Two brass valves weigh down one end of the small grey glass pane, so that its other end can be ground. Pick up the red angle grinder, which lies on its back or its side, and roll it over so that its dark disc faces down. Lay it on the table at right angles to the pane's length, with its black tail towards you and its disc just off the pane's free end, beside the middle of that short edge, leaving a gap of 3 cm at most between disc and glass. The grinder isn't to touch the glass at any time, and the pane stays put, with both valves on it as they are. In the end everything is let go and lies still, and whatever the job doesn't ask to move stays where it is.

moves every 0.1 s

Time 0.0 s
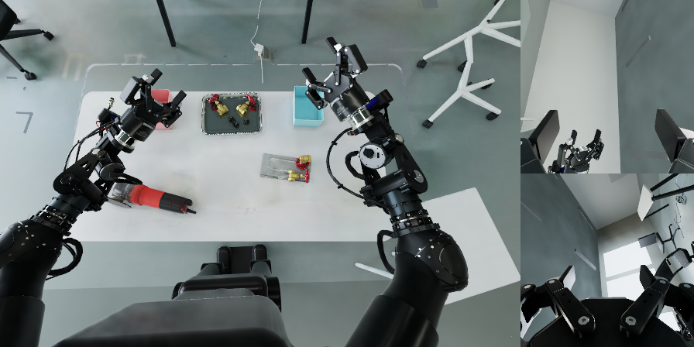C576 R531613352446487583540409512088e577612237 L450625342566477571468405499088e385622239

R494505493500497496500 L495508491494499505500
R487511486500493491500 L490515483488497510500
R484514482499491489500 L485518477485496513500
R485513482499492490500 L485518476485497513500
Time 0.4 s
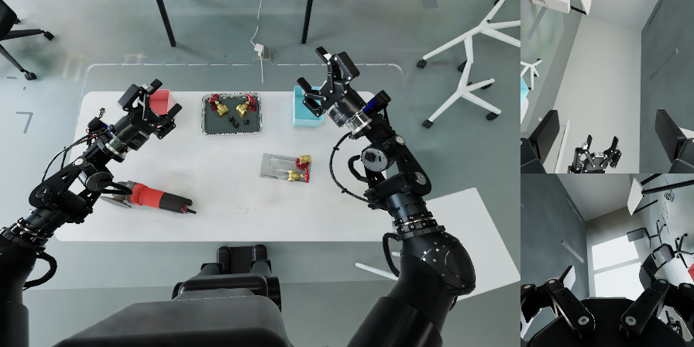C576 R526617347438494578528405515088e579610235 L447631336565498576481403514088e375618233

R485513482499492490500 L486518476486497512500
R485514481499492489500 L486519478486497512500
R485513482500492489500 L487519477485497512500
R485513482500491489500 L486518478485497513500
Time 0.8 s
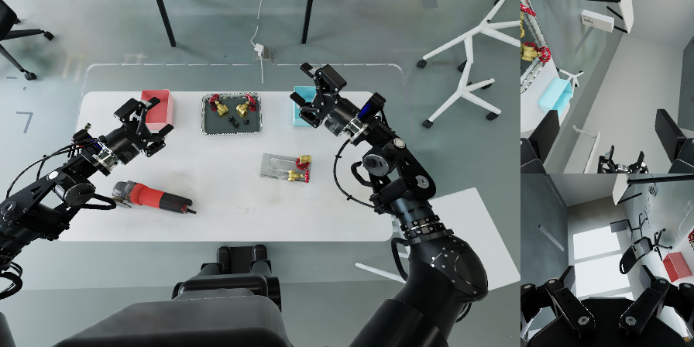C576 R520623339429505570512402518088e581608234 L442639327559526576496406535088e366611227

R485513482499491490500 L488516478486497513500
R485512482499492490500 L488516479487497513500
R484512482500492489500 L488517478486497512500
R484512482500492489500 L487516479486497512500
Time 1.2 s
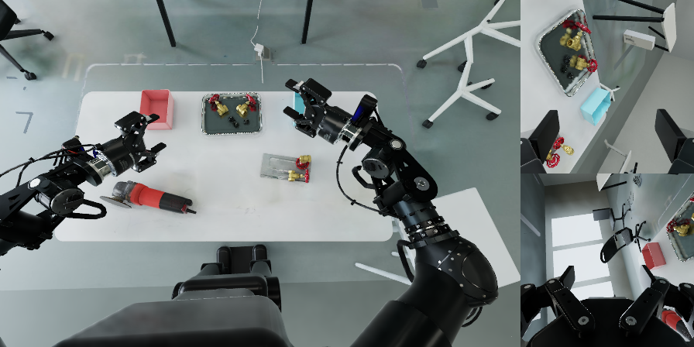C576 R513628332423517562495402519088e582605233 L436647318548552571510417554088e363604226

R485511482500492490500 L488516480486497512500
R485512482500491490500 L489516480486497512500
R484512482499491489500 L489517480486497512500
R484512482499492489500 L488517480486497513500e504477514
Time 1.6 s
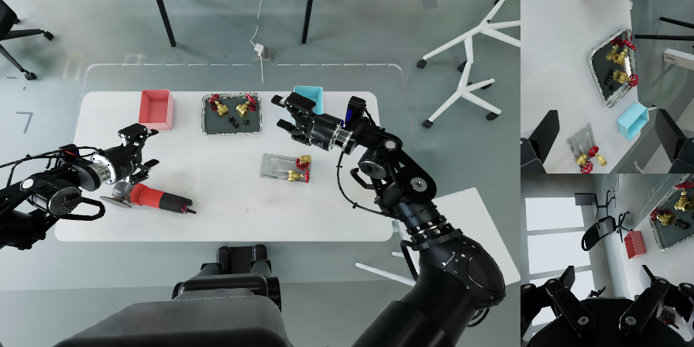C576 R507634324420529552478404519088e583603234 L431656309534573559520433572088e363599229

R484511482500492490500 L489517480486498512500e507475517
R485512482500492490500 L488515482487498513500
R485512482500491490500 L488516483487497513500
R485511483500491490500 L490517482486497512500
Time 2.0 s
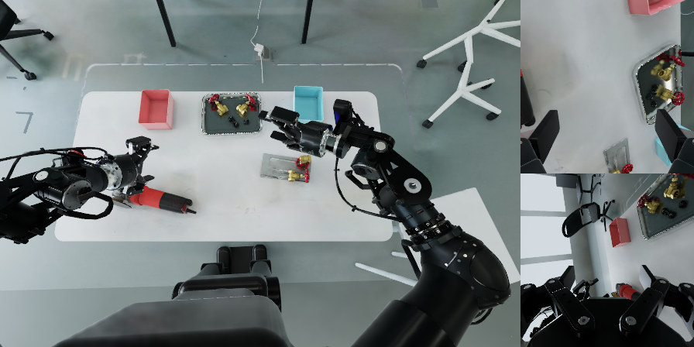C576 R502639317419541542462409516088e583602235 L426664299518589542526454585088e368589237

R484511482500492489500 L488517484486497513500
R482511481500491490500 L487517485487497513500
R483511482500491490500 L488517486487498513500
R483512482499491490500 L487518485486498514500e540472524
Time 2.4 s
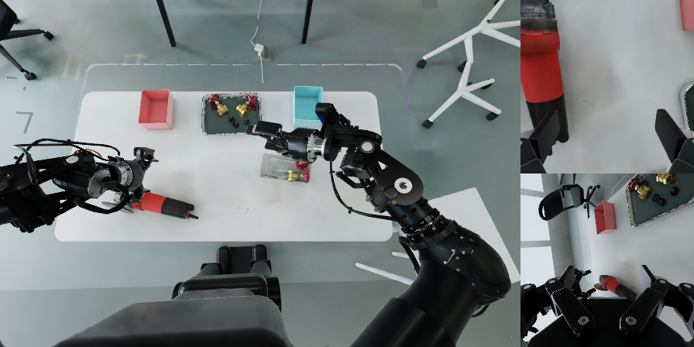C576 R496644310422553533447416511088e581600238 L421673291500598522528479594088e379577246

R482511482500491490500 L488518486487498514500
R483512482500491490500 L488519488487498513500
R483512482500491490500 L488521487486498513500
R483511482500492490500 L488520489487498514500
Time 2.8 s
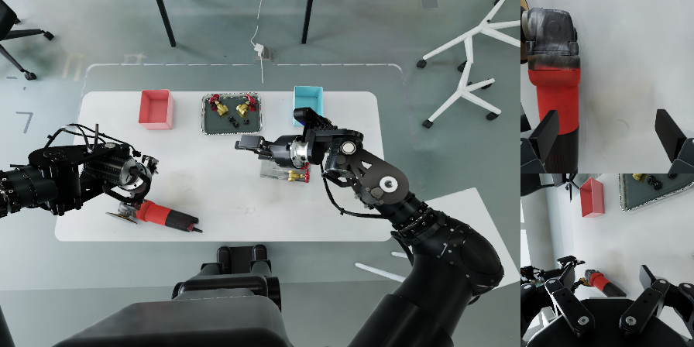C576 R490650303428565523434425505088e579599241 L416682284482598500524504597088e397571255

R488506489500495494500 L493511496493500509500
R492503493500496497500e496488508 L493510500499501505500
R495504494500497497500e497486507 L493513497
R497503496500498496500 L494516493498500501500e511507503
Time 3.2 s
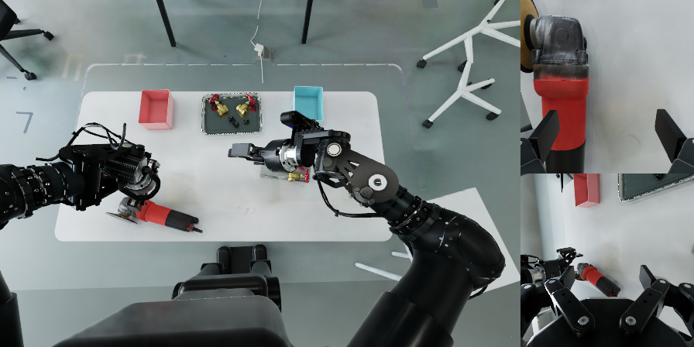C576 R487652300430569520430429501088e577596244 L414687282477597496524510597088e408572257

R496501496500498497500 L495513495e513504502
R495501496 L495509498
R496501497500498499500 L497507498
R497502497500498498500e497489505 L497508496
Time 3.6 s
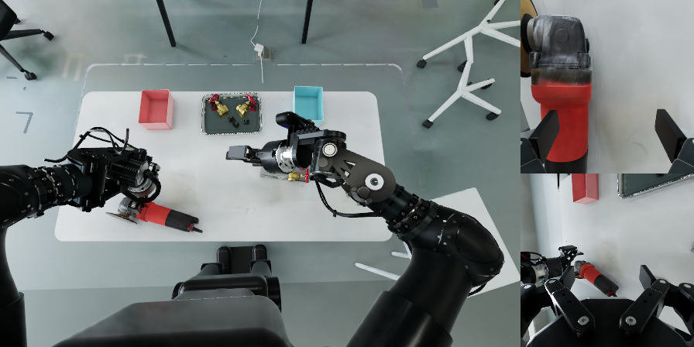C576 R486652298432571518428431500088e576595245 L412690282476597496524510596088e411573258

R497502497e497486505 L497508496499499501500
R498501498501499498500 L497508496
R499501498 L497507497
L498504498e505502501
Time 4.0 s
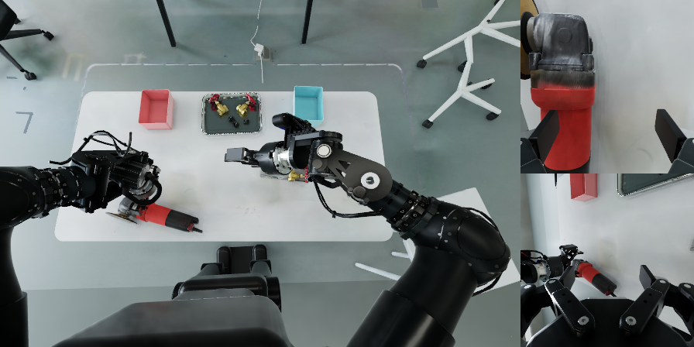C576 R485653297433572517427432499088e575592246 L411693280475597495523511597088e411575258

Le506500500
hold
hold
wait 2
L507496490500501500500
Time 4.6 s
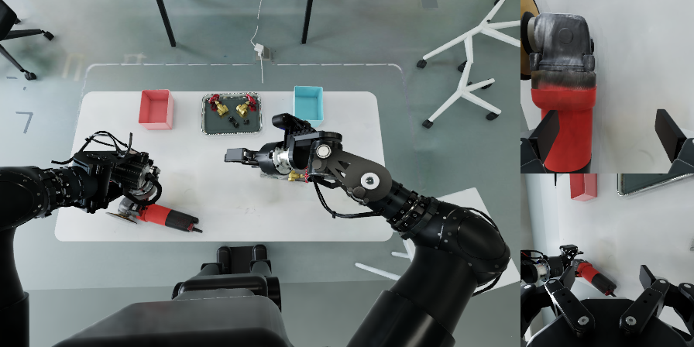C576 R485653297433572517427432498088e575592246 L411693280475597495523511597088e412575258

L512493481500502500500
L514493479
L509495486499502500500
L506499488
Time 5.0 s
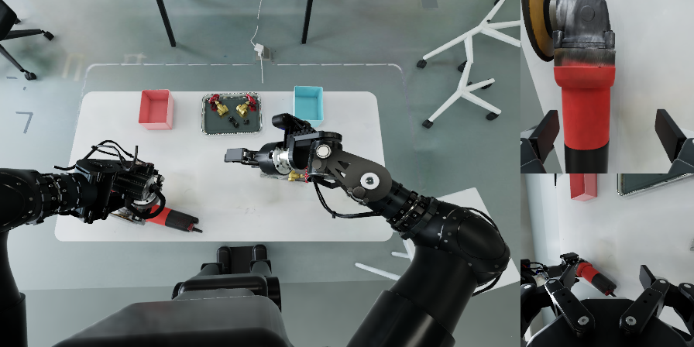C576 R485653297433572517427432498088e575592246 L416691273475597495526512596088e413572258

L505502489
L505504488
L504504490500501500500
L503504490
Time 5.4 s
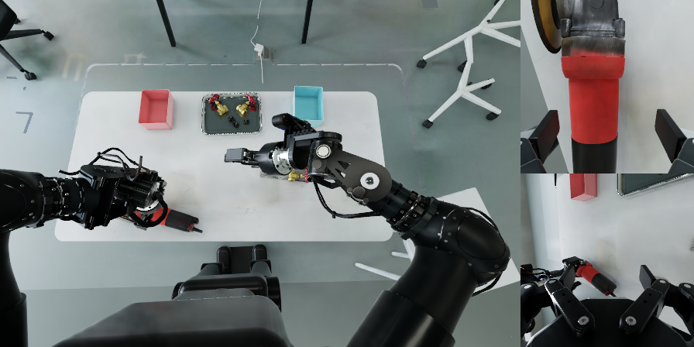C576 R485653297433572517427432498088e575592246 L417692270475597496527511596088e414572258

L503503491
L503503491
L503503491499501500500e506500500
L503503493e506500500
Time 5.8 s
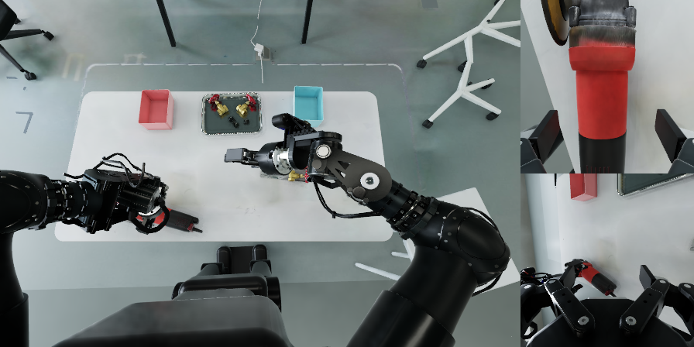C576 R485653297433572517427432498088e575592246 L419693267475597495527512596088e415572258

L501501497
hold
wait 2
L497506499
L496513498
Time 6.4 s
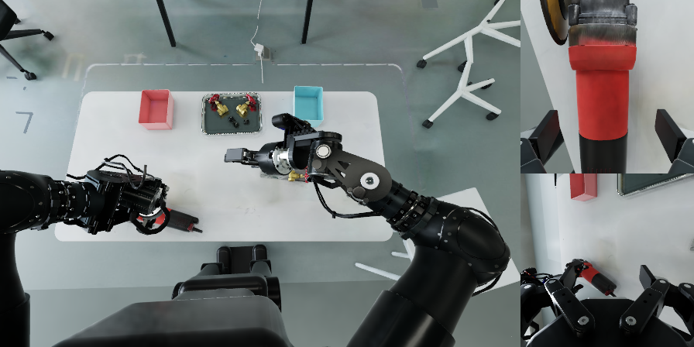C576 R485653297433572517427432498088e575592246 L418694267475597496528512595088e415573258

L495516497
L496516498
L495517499
L496516498
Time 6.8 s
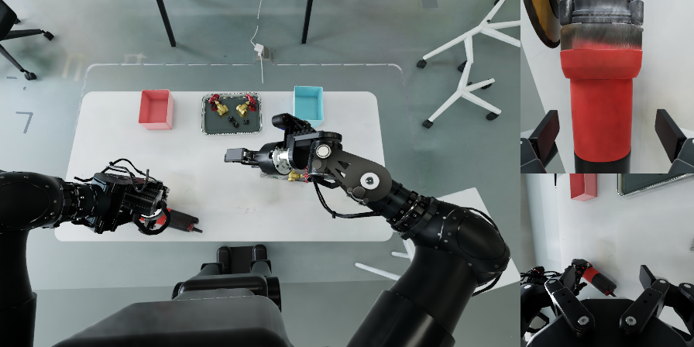C576 R485653297433572517427432498088e575592246 L416700266475597496528512595088e415578259

L497512498
L498510498
L497509499
L497509498
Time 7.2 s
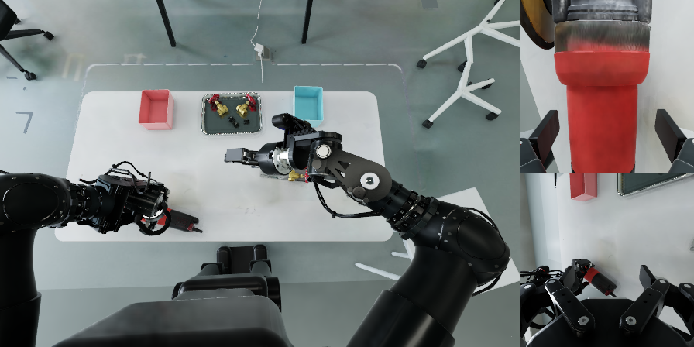C576 R485653297433572517427432498088e575592246 L416704266475597495527512595088e415582259

L498509499e493510501
L498509499e493510500
L498508498
L498505498
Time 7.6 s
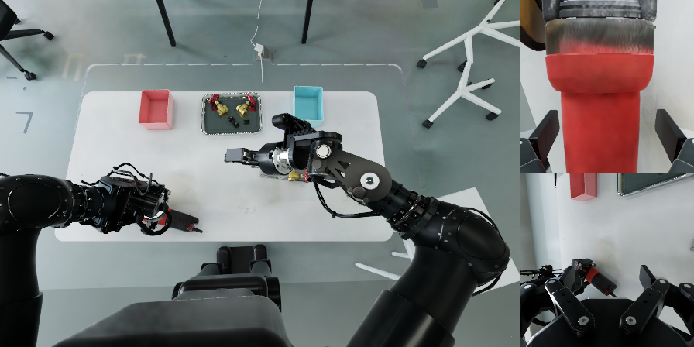C576 R485653297433572517427432498088e575592246 L415707266475597495528512595088e413585260

L499503499
hold
hold
hold
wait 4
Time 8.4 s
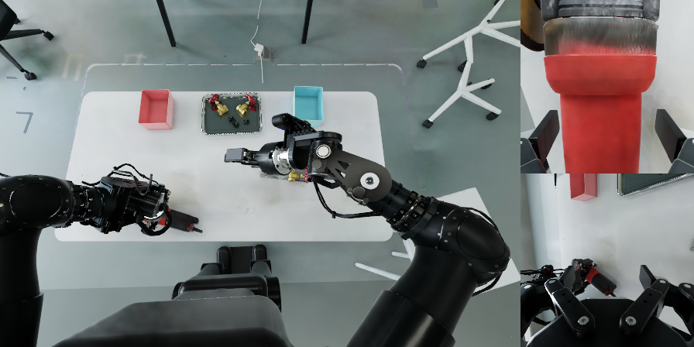C576 R485653297433572517427432498088e575592246 L415707266475597495528512595088e413585260

L500500500500500500460
L500500500500500500460
L500500500500500500460
L500500500500500500460
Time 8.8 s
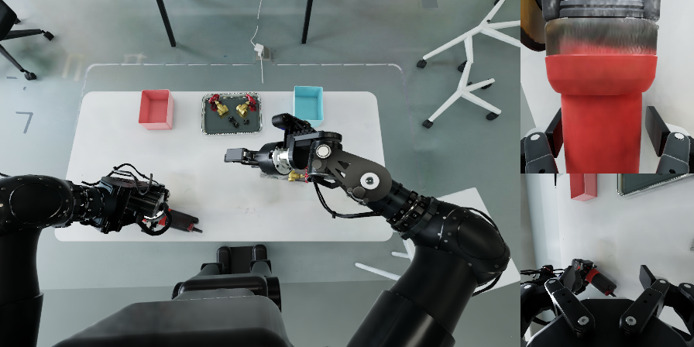C576 R485653297433572517427432498088e575592246 L415707266475597495527512595073e413585260

L500500500500500500460
L500500500500500500460
L500489500
L500478500
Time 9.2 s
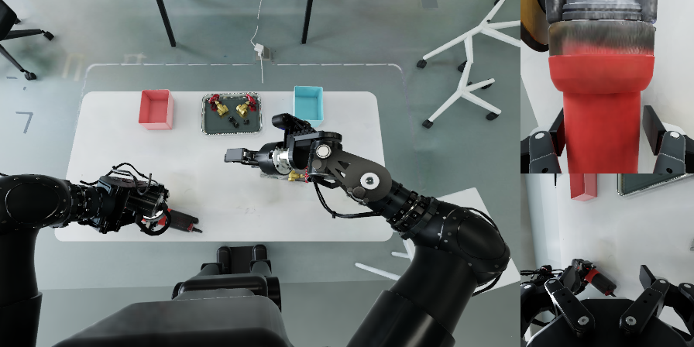C576 R485653297433572517427432498088e575592247 L415705265475597495528513595068e413583259

L504469502502503498460
L508463508505506497460
Re498491503 L507470510505505497460
Re498490503 L511475509506508495490
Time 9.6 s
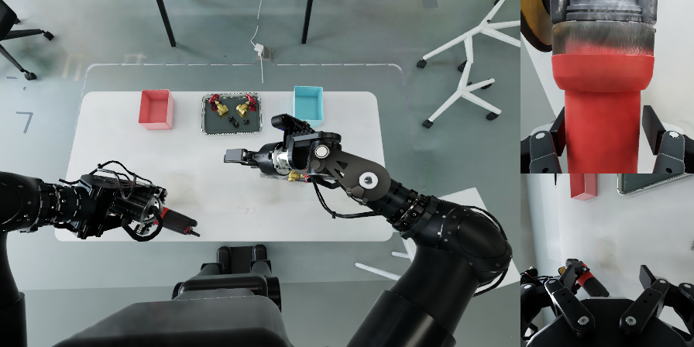C576 R485653297433572517427432498088e575591247 L418694266479598500535507593068e411572257

R501499501 L515475510508513492490
L521474512508515490490
L522476513509515490490
L525478513509515490490
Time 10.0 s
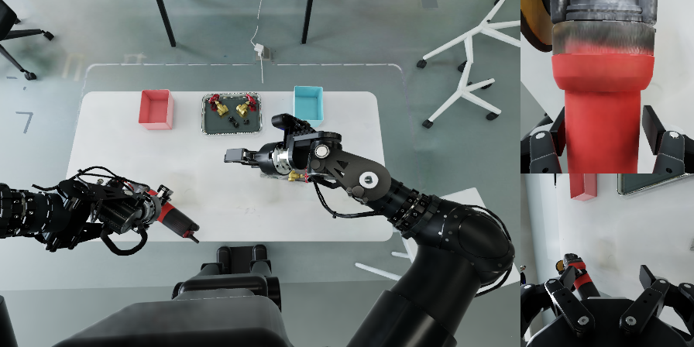C576 R485653297433572517427432498088e575590247 L426686269494599513555492583068e407563254

L526479512509515490490
Re498492502 L526481514509515490490
Re498492503 L527482514509515490490
L527483514509515491490
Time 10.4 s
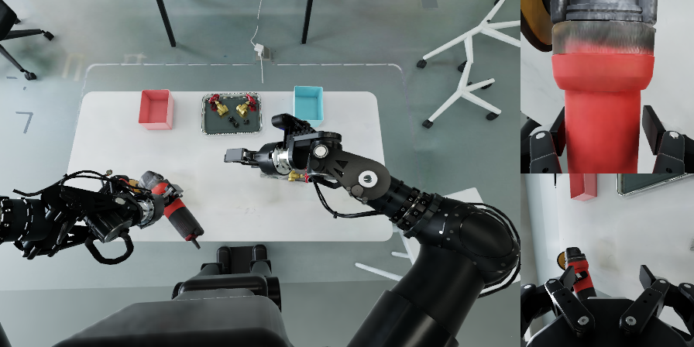C576 R485653297433572517427432498088e575588247 L437680273512597523570475568068e405559252

L528483514509515490490
L528484515509515490490
L528485515509514490490
L529485515510515490490
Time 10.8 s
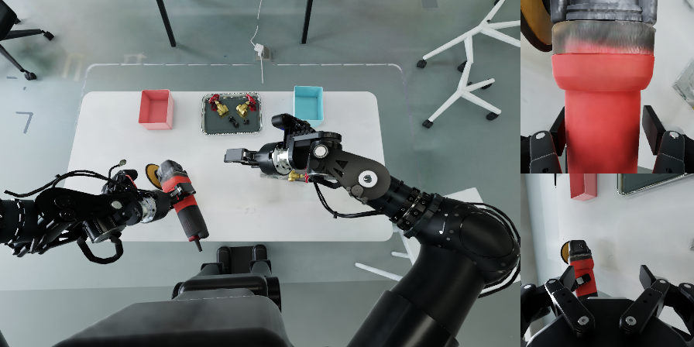C576 R485653297433572517427432498088e574588247 L448675277530591529578459547068e404558251

L529485516510515489490
L529487515509514489490
L530487515509514489490
L531488515509515490490
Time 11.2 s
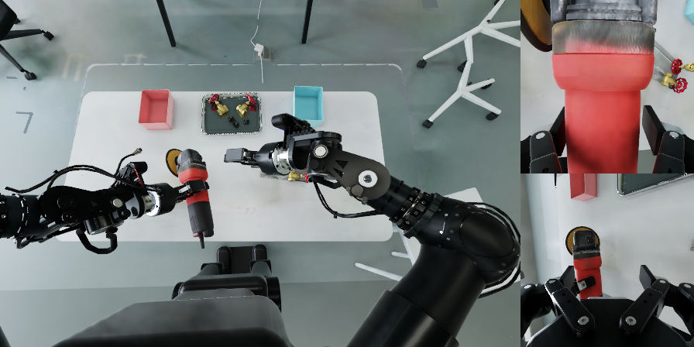C576 R485653297433572517427432498088e574587248 L460671282549582530579444524068e403561252

L531488514509515490490
L529489514508514490490e497513505
Re498495502 L525490512507511491490e496512504
Re498495502 L521490511506508492490
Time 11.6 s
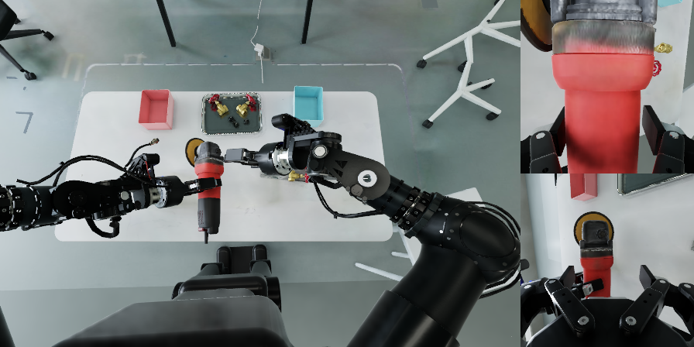C576 R485653297433572517427432498088e574587248 L469669285562573526575434504068e403565254

L514491508504505494490
L513492507503505495490
L513492507504505495490
L514491508504504495490
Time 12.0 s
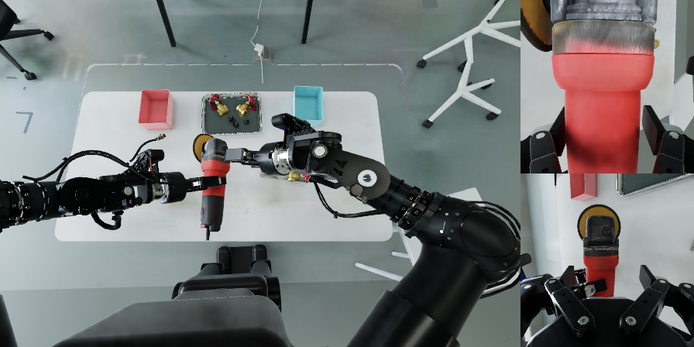C576 R485653297433572517427432498088e574586248 L473668286568570524572431497068e404567255

L513492506503504495490
L513491506504504495490
L512491506504503496490
L512491506503503496490
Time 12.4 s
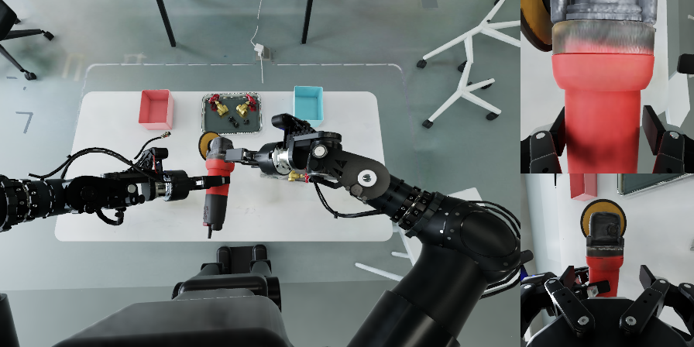C576 R485653297433572517427432498088e574586248 L476667287571567522570429491068e404569256

L510491506503503496490
L508492505502501497490e495504500
L506493504502500497490e494502500
L504492505501500497490
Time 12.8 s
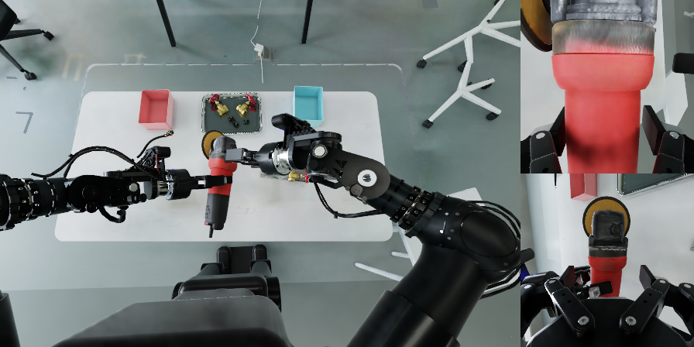C576 R485653297433572517427432498088e574586248 L477667287572566521569428489068e404570256

L503492505
L503492505
L503494504
L503496502
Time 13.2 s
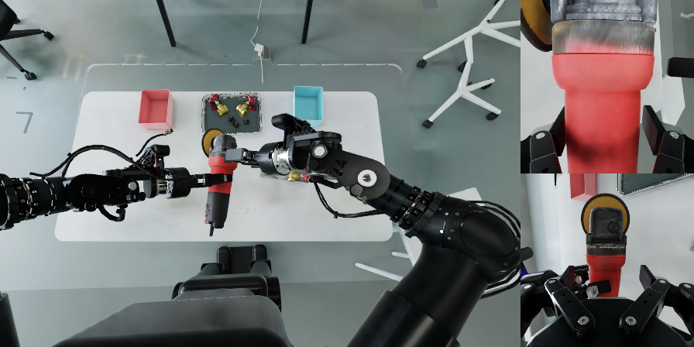C576 R485653297433572517427432498088e574586248 L478666288573565522568427489068e403570256

L502497501
hold
hold
hold
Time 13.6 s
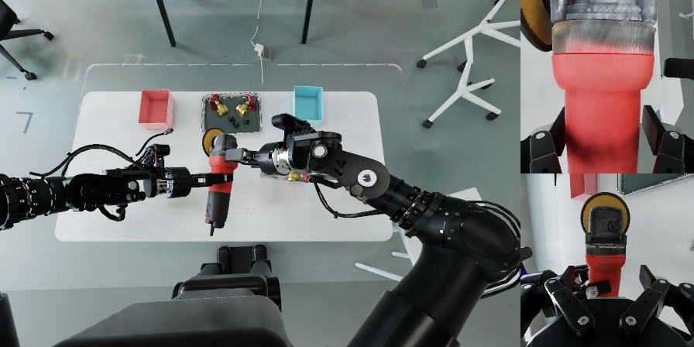C576 R485653297433572517427432498088e574586248 L478665289573564522567427488068e403570256

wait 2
R490507501499501500500
R481514503498502500500
R485512500
R490510500
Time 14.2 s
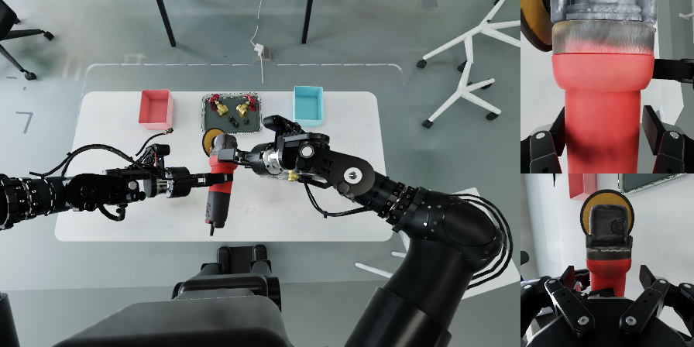C576 R480656298433572518427432501088e570589251 L478665289574564522567427489068e403570256

R492510502
R489513501
R489513502
R491510501
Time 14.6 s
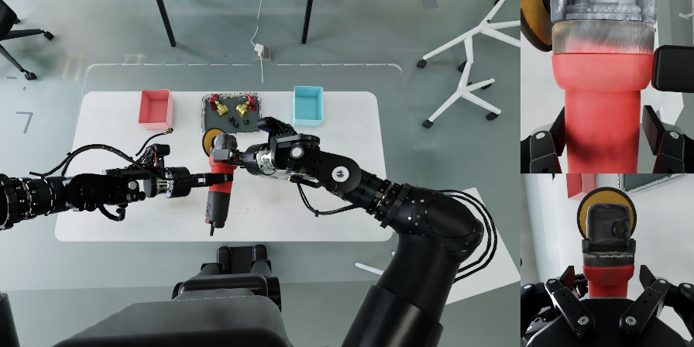C576 R477660299433572517427432501088e567591253 L478665289574564522567427488068e403570256

R493508501
R494508501
R495508501
R495507501
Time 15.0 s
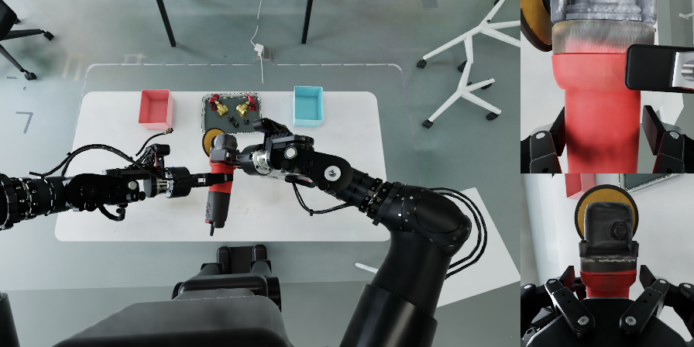C576 R474663300433572517427432501088e565593254 L478665289574564522567427488068e403570256

R495507501
R494507501
R496505500
R498503500
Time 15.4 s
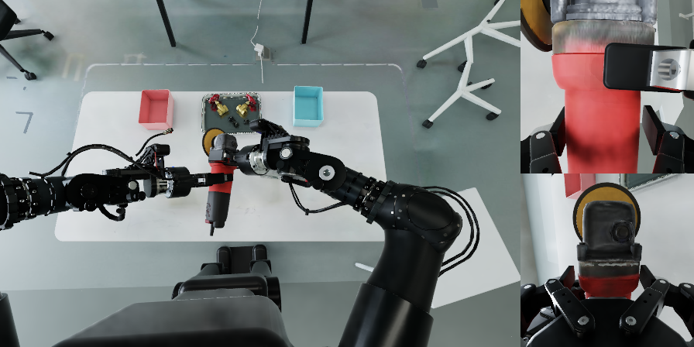C576 R473664300433572517427432501088e563594255 L478665289574564522567427488068e403570256

hold
hold
hold
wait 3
R500500499500500500460
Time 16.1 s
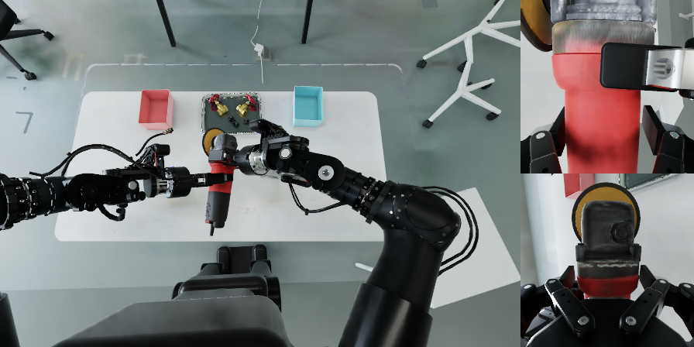C576 R473665300433572517427432501082e563594255 L478665289574564522567427488068e403570256

R500500499500500500460
R500500500500500500460
R500500500500500500460
R500500500500500500460
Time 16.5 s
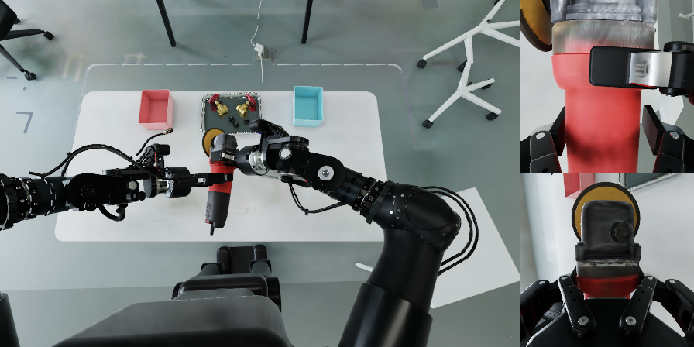C576 R473665300433572517427432501069e563594255 L478665289574564522567427489068e403570256

R500500500500500500460
hold
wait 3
L500500500500500500521
L500500500500500500521
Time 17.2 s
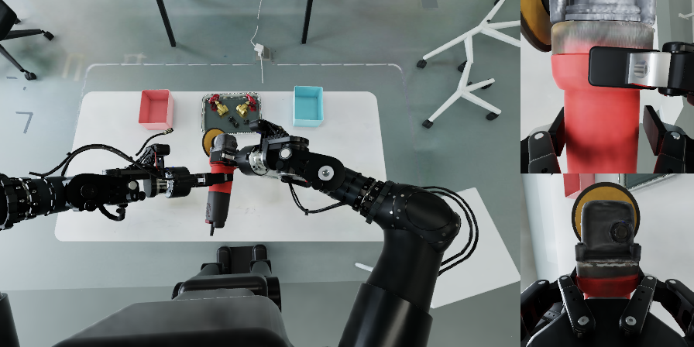C576 R473666300434573517426433501070e563594255 L479664289574563522567426488076e403570256

L500501500500500500518
R498495501 L497506497
R497495502 L497506497
R497495502 L497505497
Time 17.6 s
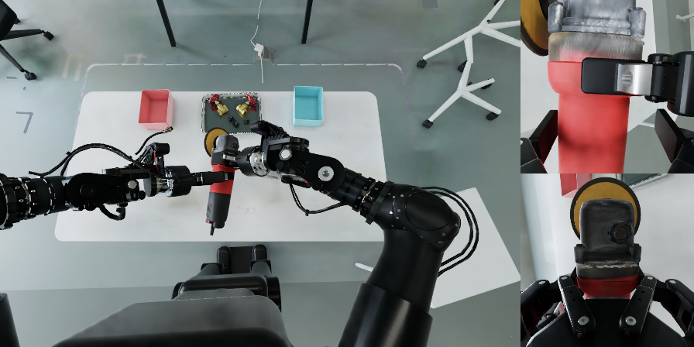C576 R473666300434573517426433501069e563594255 L478664289574563523567426488087e403570256

R498495501 L498504497
R498497501 L488493495
L478482492
L474476496
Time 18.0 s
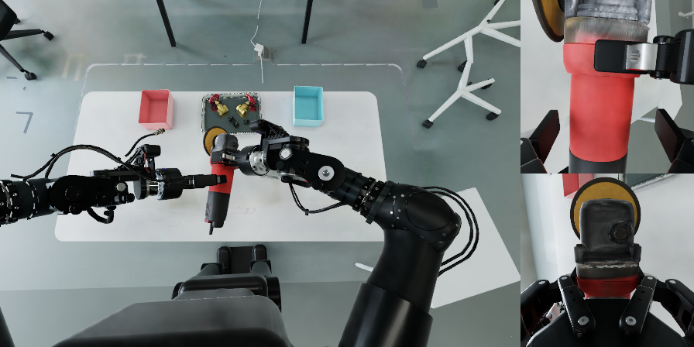C576 R473665300434573517426432501069e563594255 L473661287574564521567427489087e399566253

L474475496
L473475495e470482480
L481480497e475488483
R505508499499501494490 L481479498
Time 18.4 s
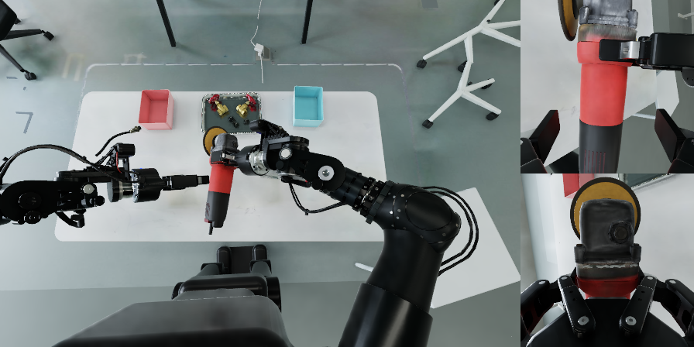C576 R473666300434573517426433501069e563594255 L464653284574564521567427489087e390560247

R510515498499502488490 L477477494
R510514497499502489490 L480480498
R508515496498501489490 L491490501
R511521497498502485490 L498496501e492502496
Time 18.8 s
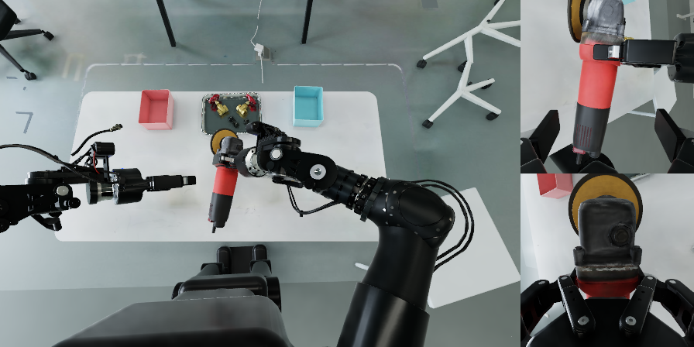C576 R477671299448584517416446505069e559592257 L458648283574564522567427488087e385556242

R513525497499503482490e476486512 Le493503497
R512524497499503483490e471484513
R512523498499501482490
R512524501499502482490
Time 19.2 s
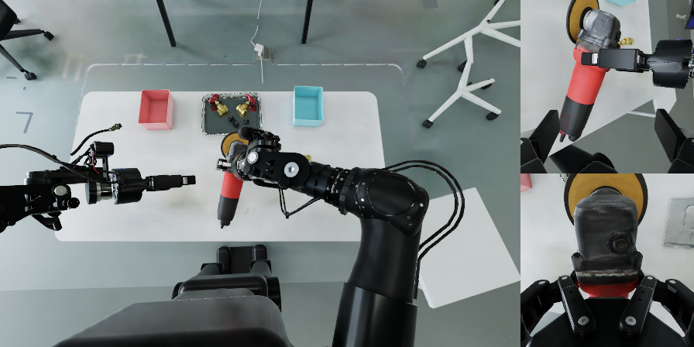C576 R482681298470594517406468510069e548589261 L458647283574564522567427488087e384556241

R510526500498503482490
R509526499498503482490e452492508
R508525500499501484490e453493505
R506521503501500487490
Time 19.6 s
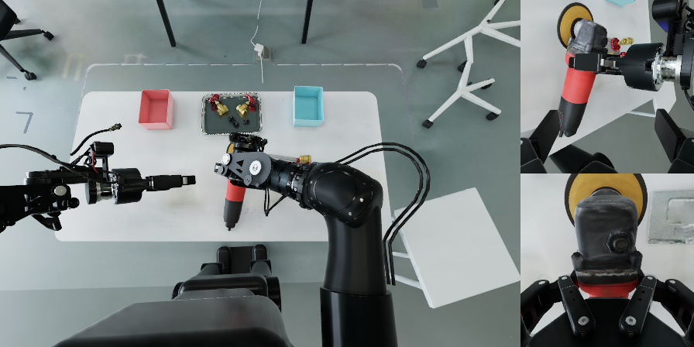C576 R483690297489598514402487514069e533588264 L458647283574564522567427488087e384556241

R507518503501500490490
R508514500500500492490
R508513499500500495490e484500499
R507511501500500497490
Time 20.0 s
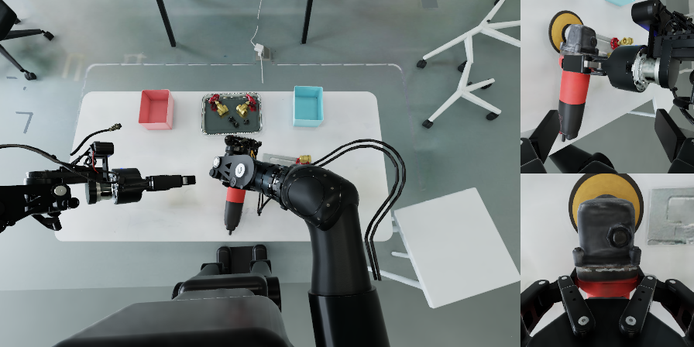C576 R483695297495599514401493515069e525589263 L458647283574564522567427488087e383556241

R508510502
R508510503 Le496503499
R508510501e492502499 Le496503499
R508510500e491501499
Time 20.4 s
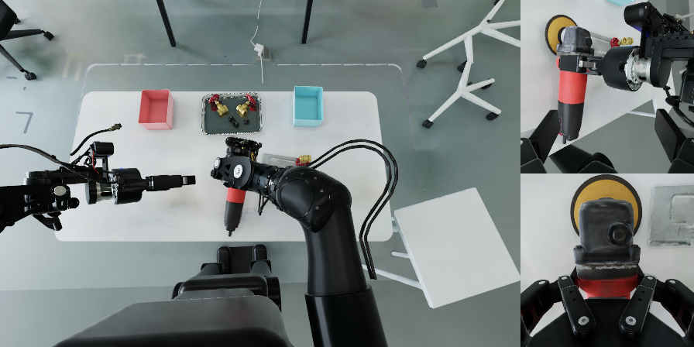C576 R483699297495599514401493515069e523590263 L458647283574564522567427488087e383557241

R507508501501499497490
R507505503501500497490
R508503503
R508502502
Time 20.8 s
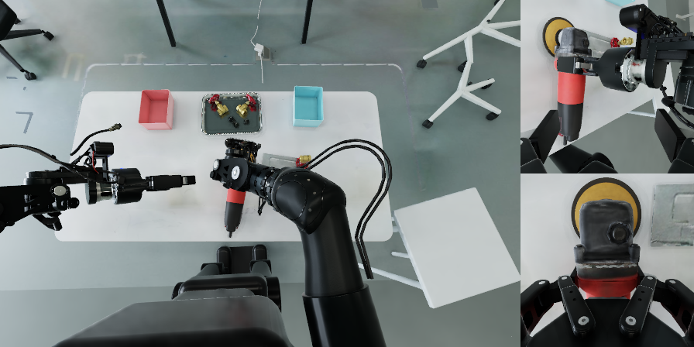C576 R483700297496599514401494515069e521591263 L458647283574564522567427488087e383557241

R508502502
R508502502
R508502502
R507502501
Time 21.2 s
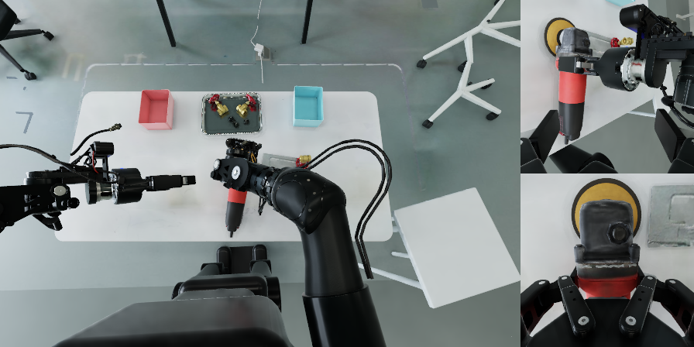C576 R484700297497599514401495515069e521591263 L458647283574564522567427488087e383557241

R504501501
R503500501
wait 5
R500502500
R500503500
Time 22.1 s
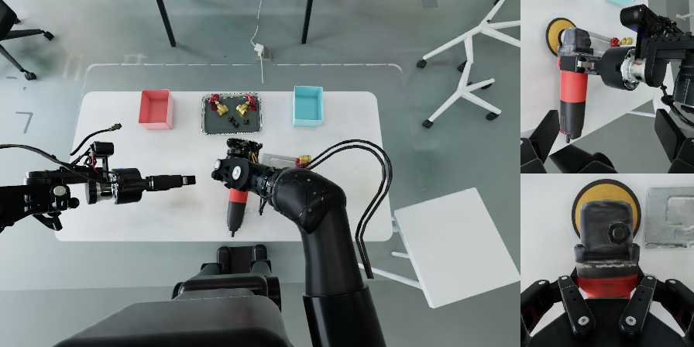C576 R485700297498599514401496515069e521591263 L458647283574564522567427488087e382557241

R500504500
R498504499
R498504499
R498504499
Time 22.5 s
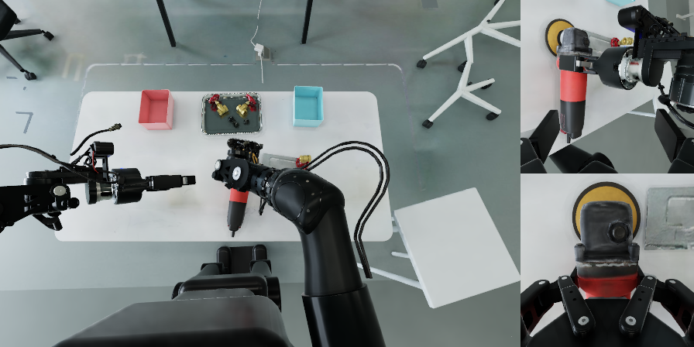C576 R486702298498599515401496515069e521592262 L458647283574564522567427488087e382557241

R498504498
R498504498
R498505498
R500500500
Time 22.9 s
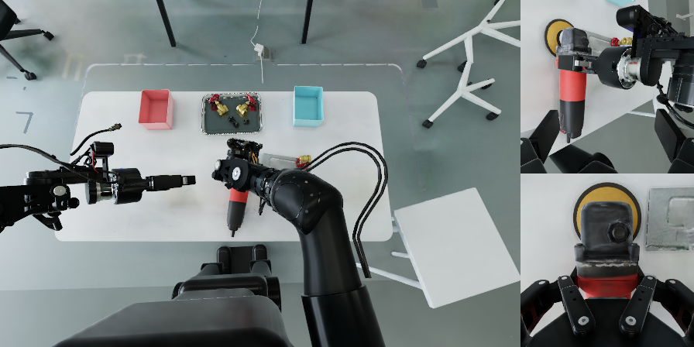C576 R485702298498599515401496515069e521593262 L458647283574564522567427488087e382557241

R500500500
hold
hold
hold
hold
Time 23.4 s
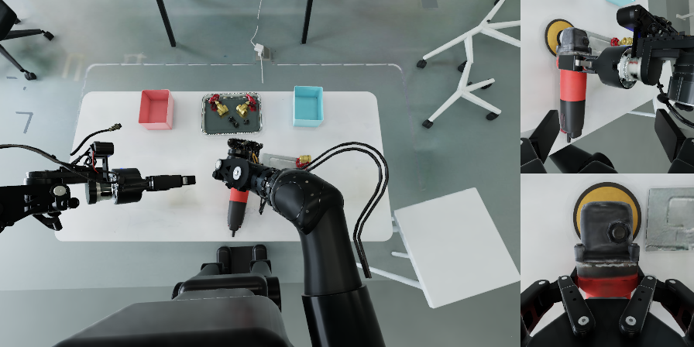C576 R486702298498599515401496515069e521593262 L458647283574564522567427488087e382557241

R499500500500500500519
R499500500500500500519
R499500499500500500517
R499501498500500500505
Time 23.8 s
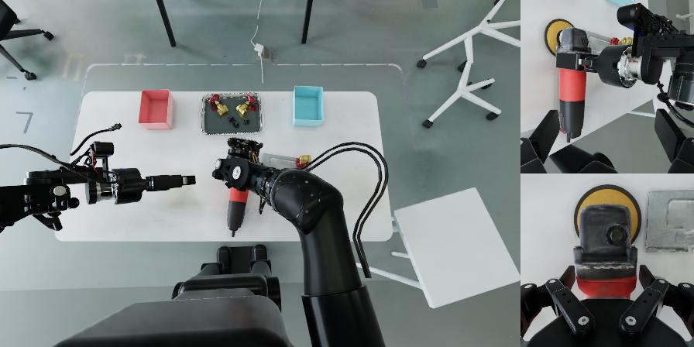C576 R485702299498599515401496515087e521593262 L458647283574564522567427488087e382557241

R499501498
R500501498
R500501498
R501489497
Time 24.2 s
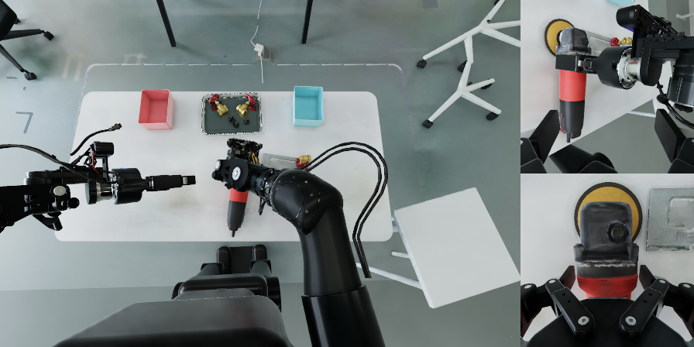C576 R485702298498599515401496515087e521592262 L458647283574564522567427488087e382557241

R501477496
R501469498
R501468498
R504468492500500504500
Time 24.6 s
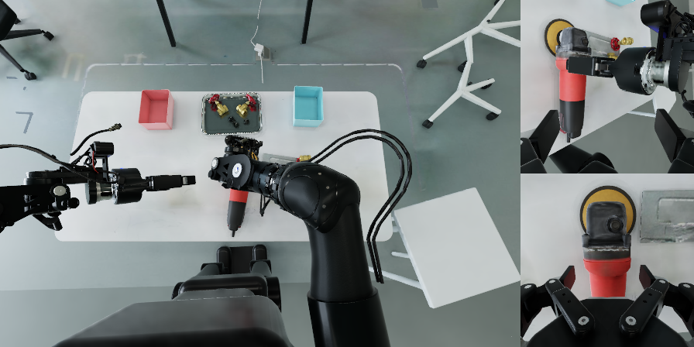C576 R485691295497599514401495515087e525582263 L458647283574564522567427488087e382557241

R506468486500500508500e521460497
R510474481500501512500e530463495
R513478480501500514500
R514484479500500514500
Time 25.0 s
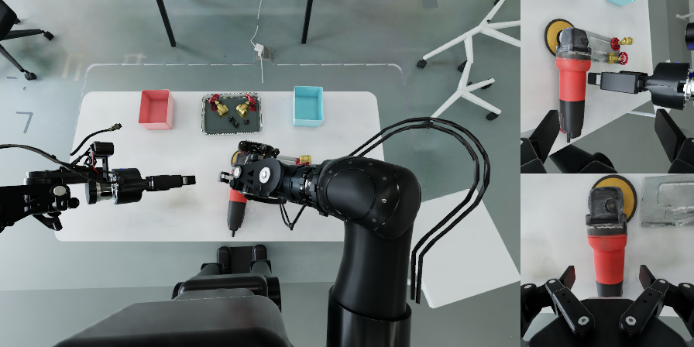C576 R488681287479597514404477514087e537570262 L458647283574564522567427488087e382557241

R512488482500501512500
R510492485500501510500
R506495492500501505500
R506497493499501504500
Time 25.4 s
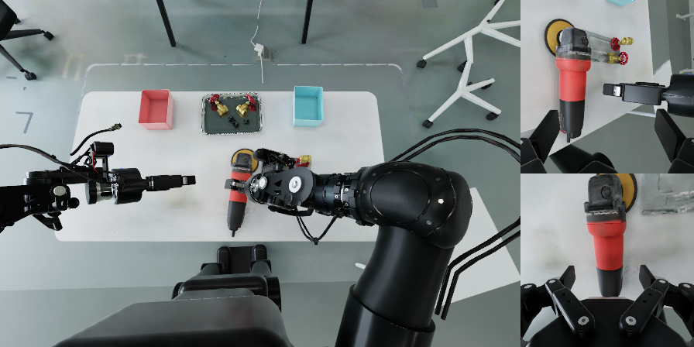C576 R490678282468594514407466515087e547568259 L458647283574564522567427488087e382557241

R504497492500500505500
R505498491500500505500
R505498493500501504500
R505498494500501504500
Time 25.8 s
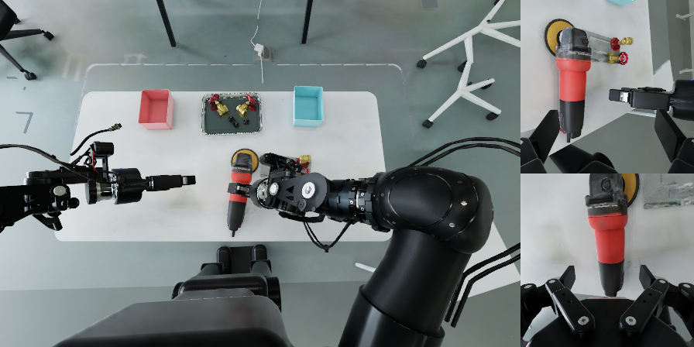C576 R491677279462591514410460515087e552568258 L458647283574564522567427488087e382557241

R504498494500500504500
R504498493499500503500
R504499495
R502500498
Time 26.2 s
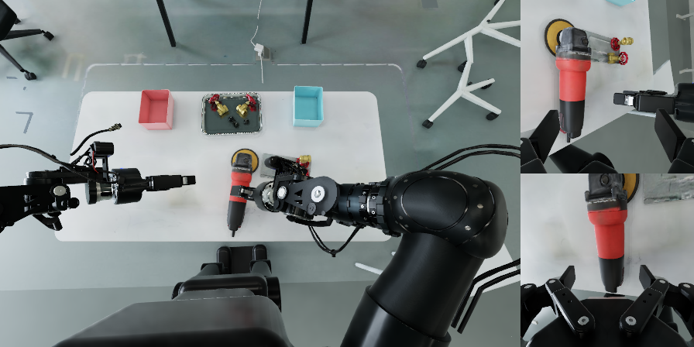C576 R493676277459590514411457515087e555568257 L458647283574564522567427488087e382557241

hold
hold
hold
hold
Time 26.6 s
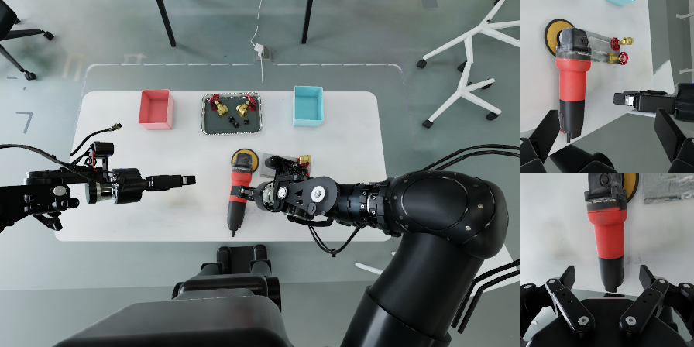C576 R493676277459590514411457515087e555568257 L458647283574564522567427488087e382557241

hold
hold
hold
hold
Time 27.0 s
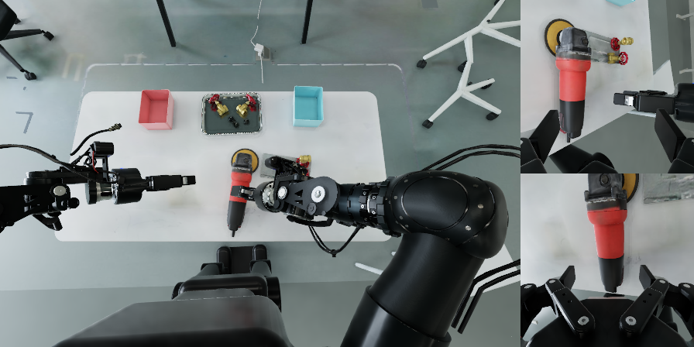C576 R493676277459590514411457515087e555568257 L458647283574564522567427488087e382557241

hold
hold
hold
hold
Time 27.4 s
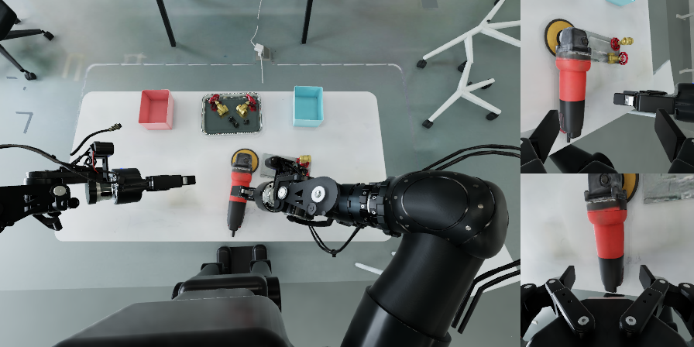C576 R493676277459590514411457515087e555568257 L458647283574564522567427488087e382557241

done
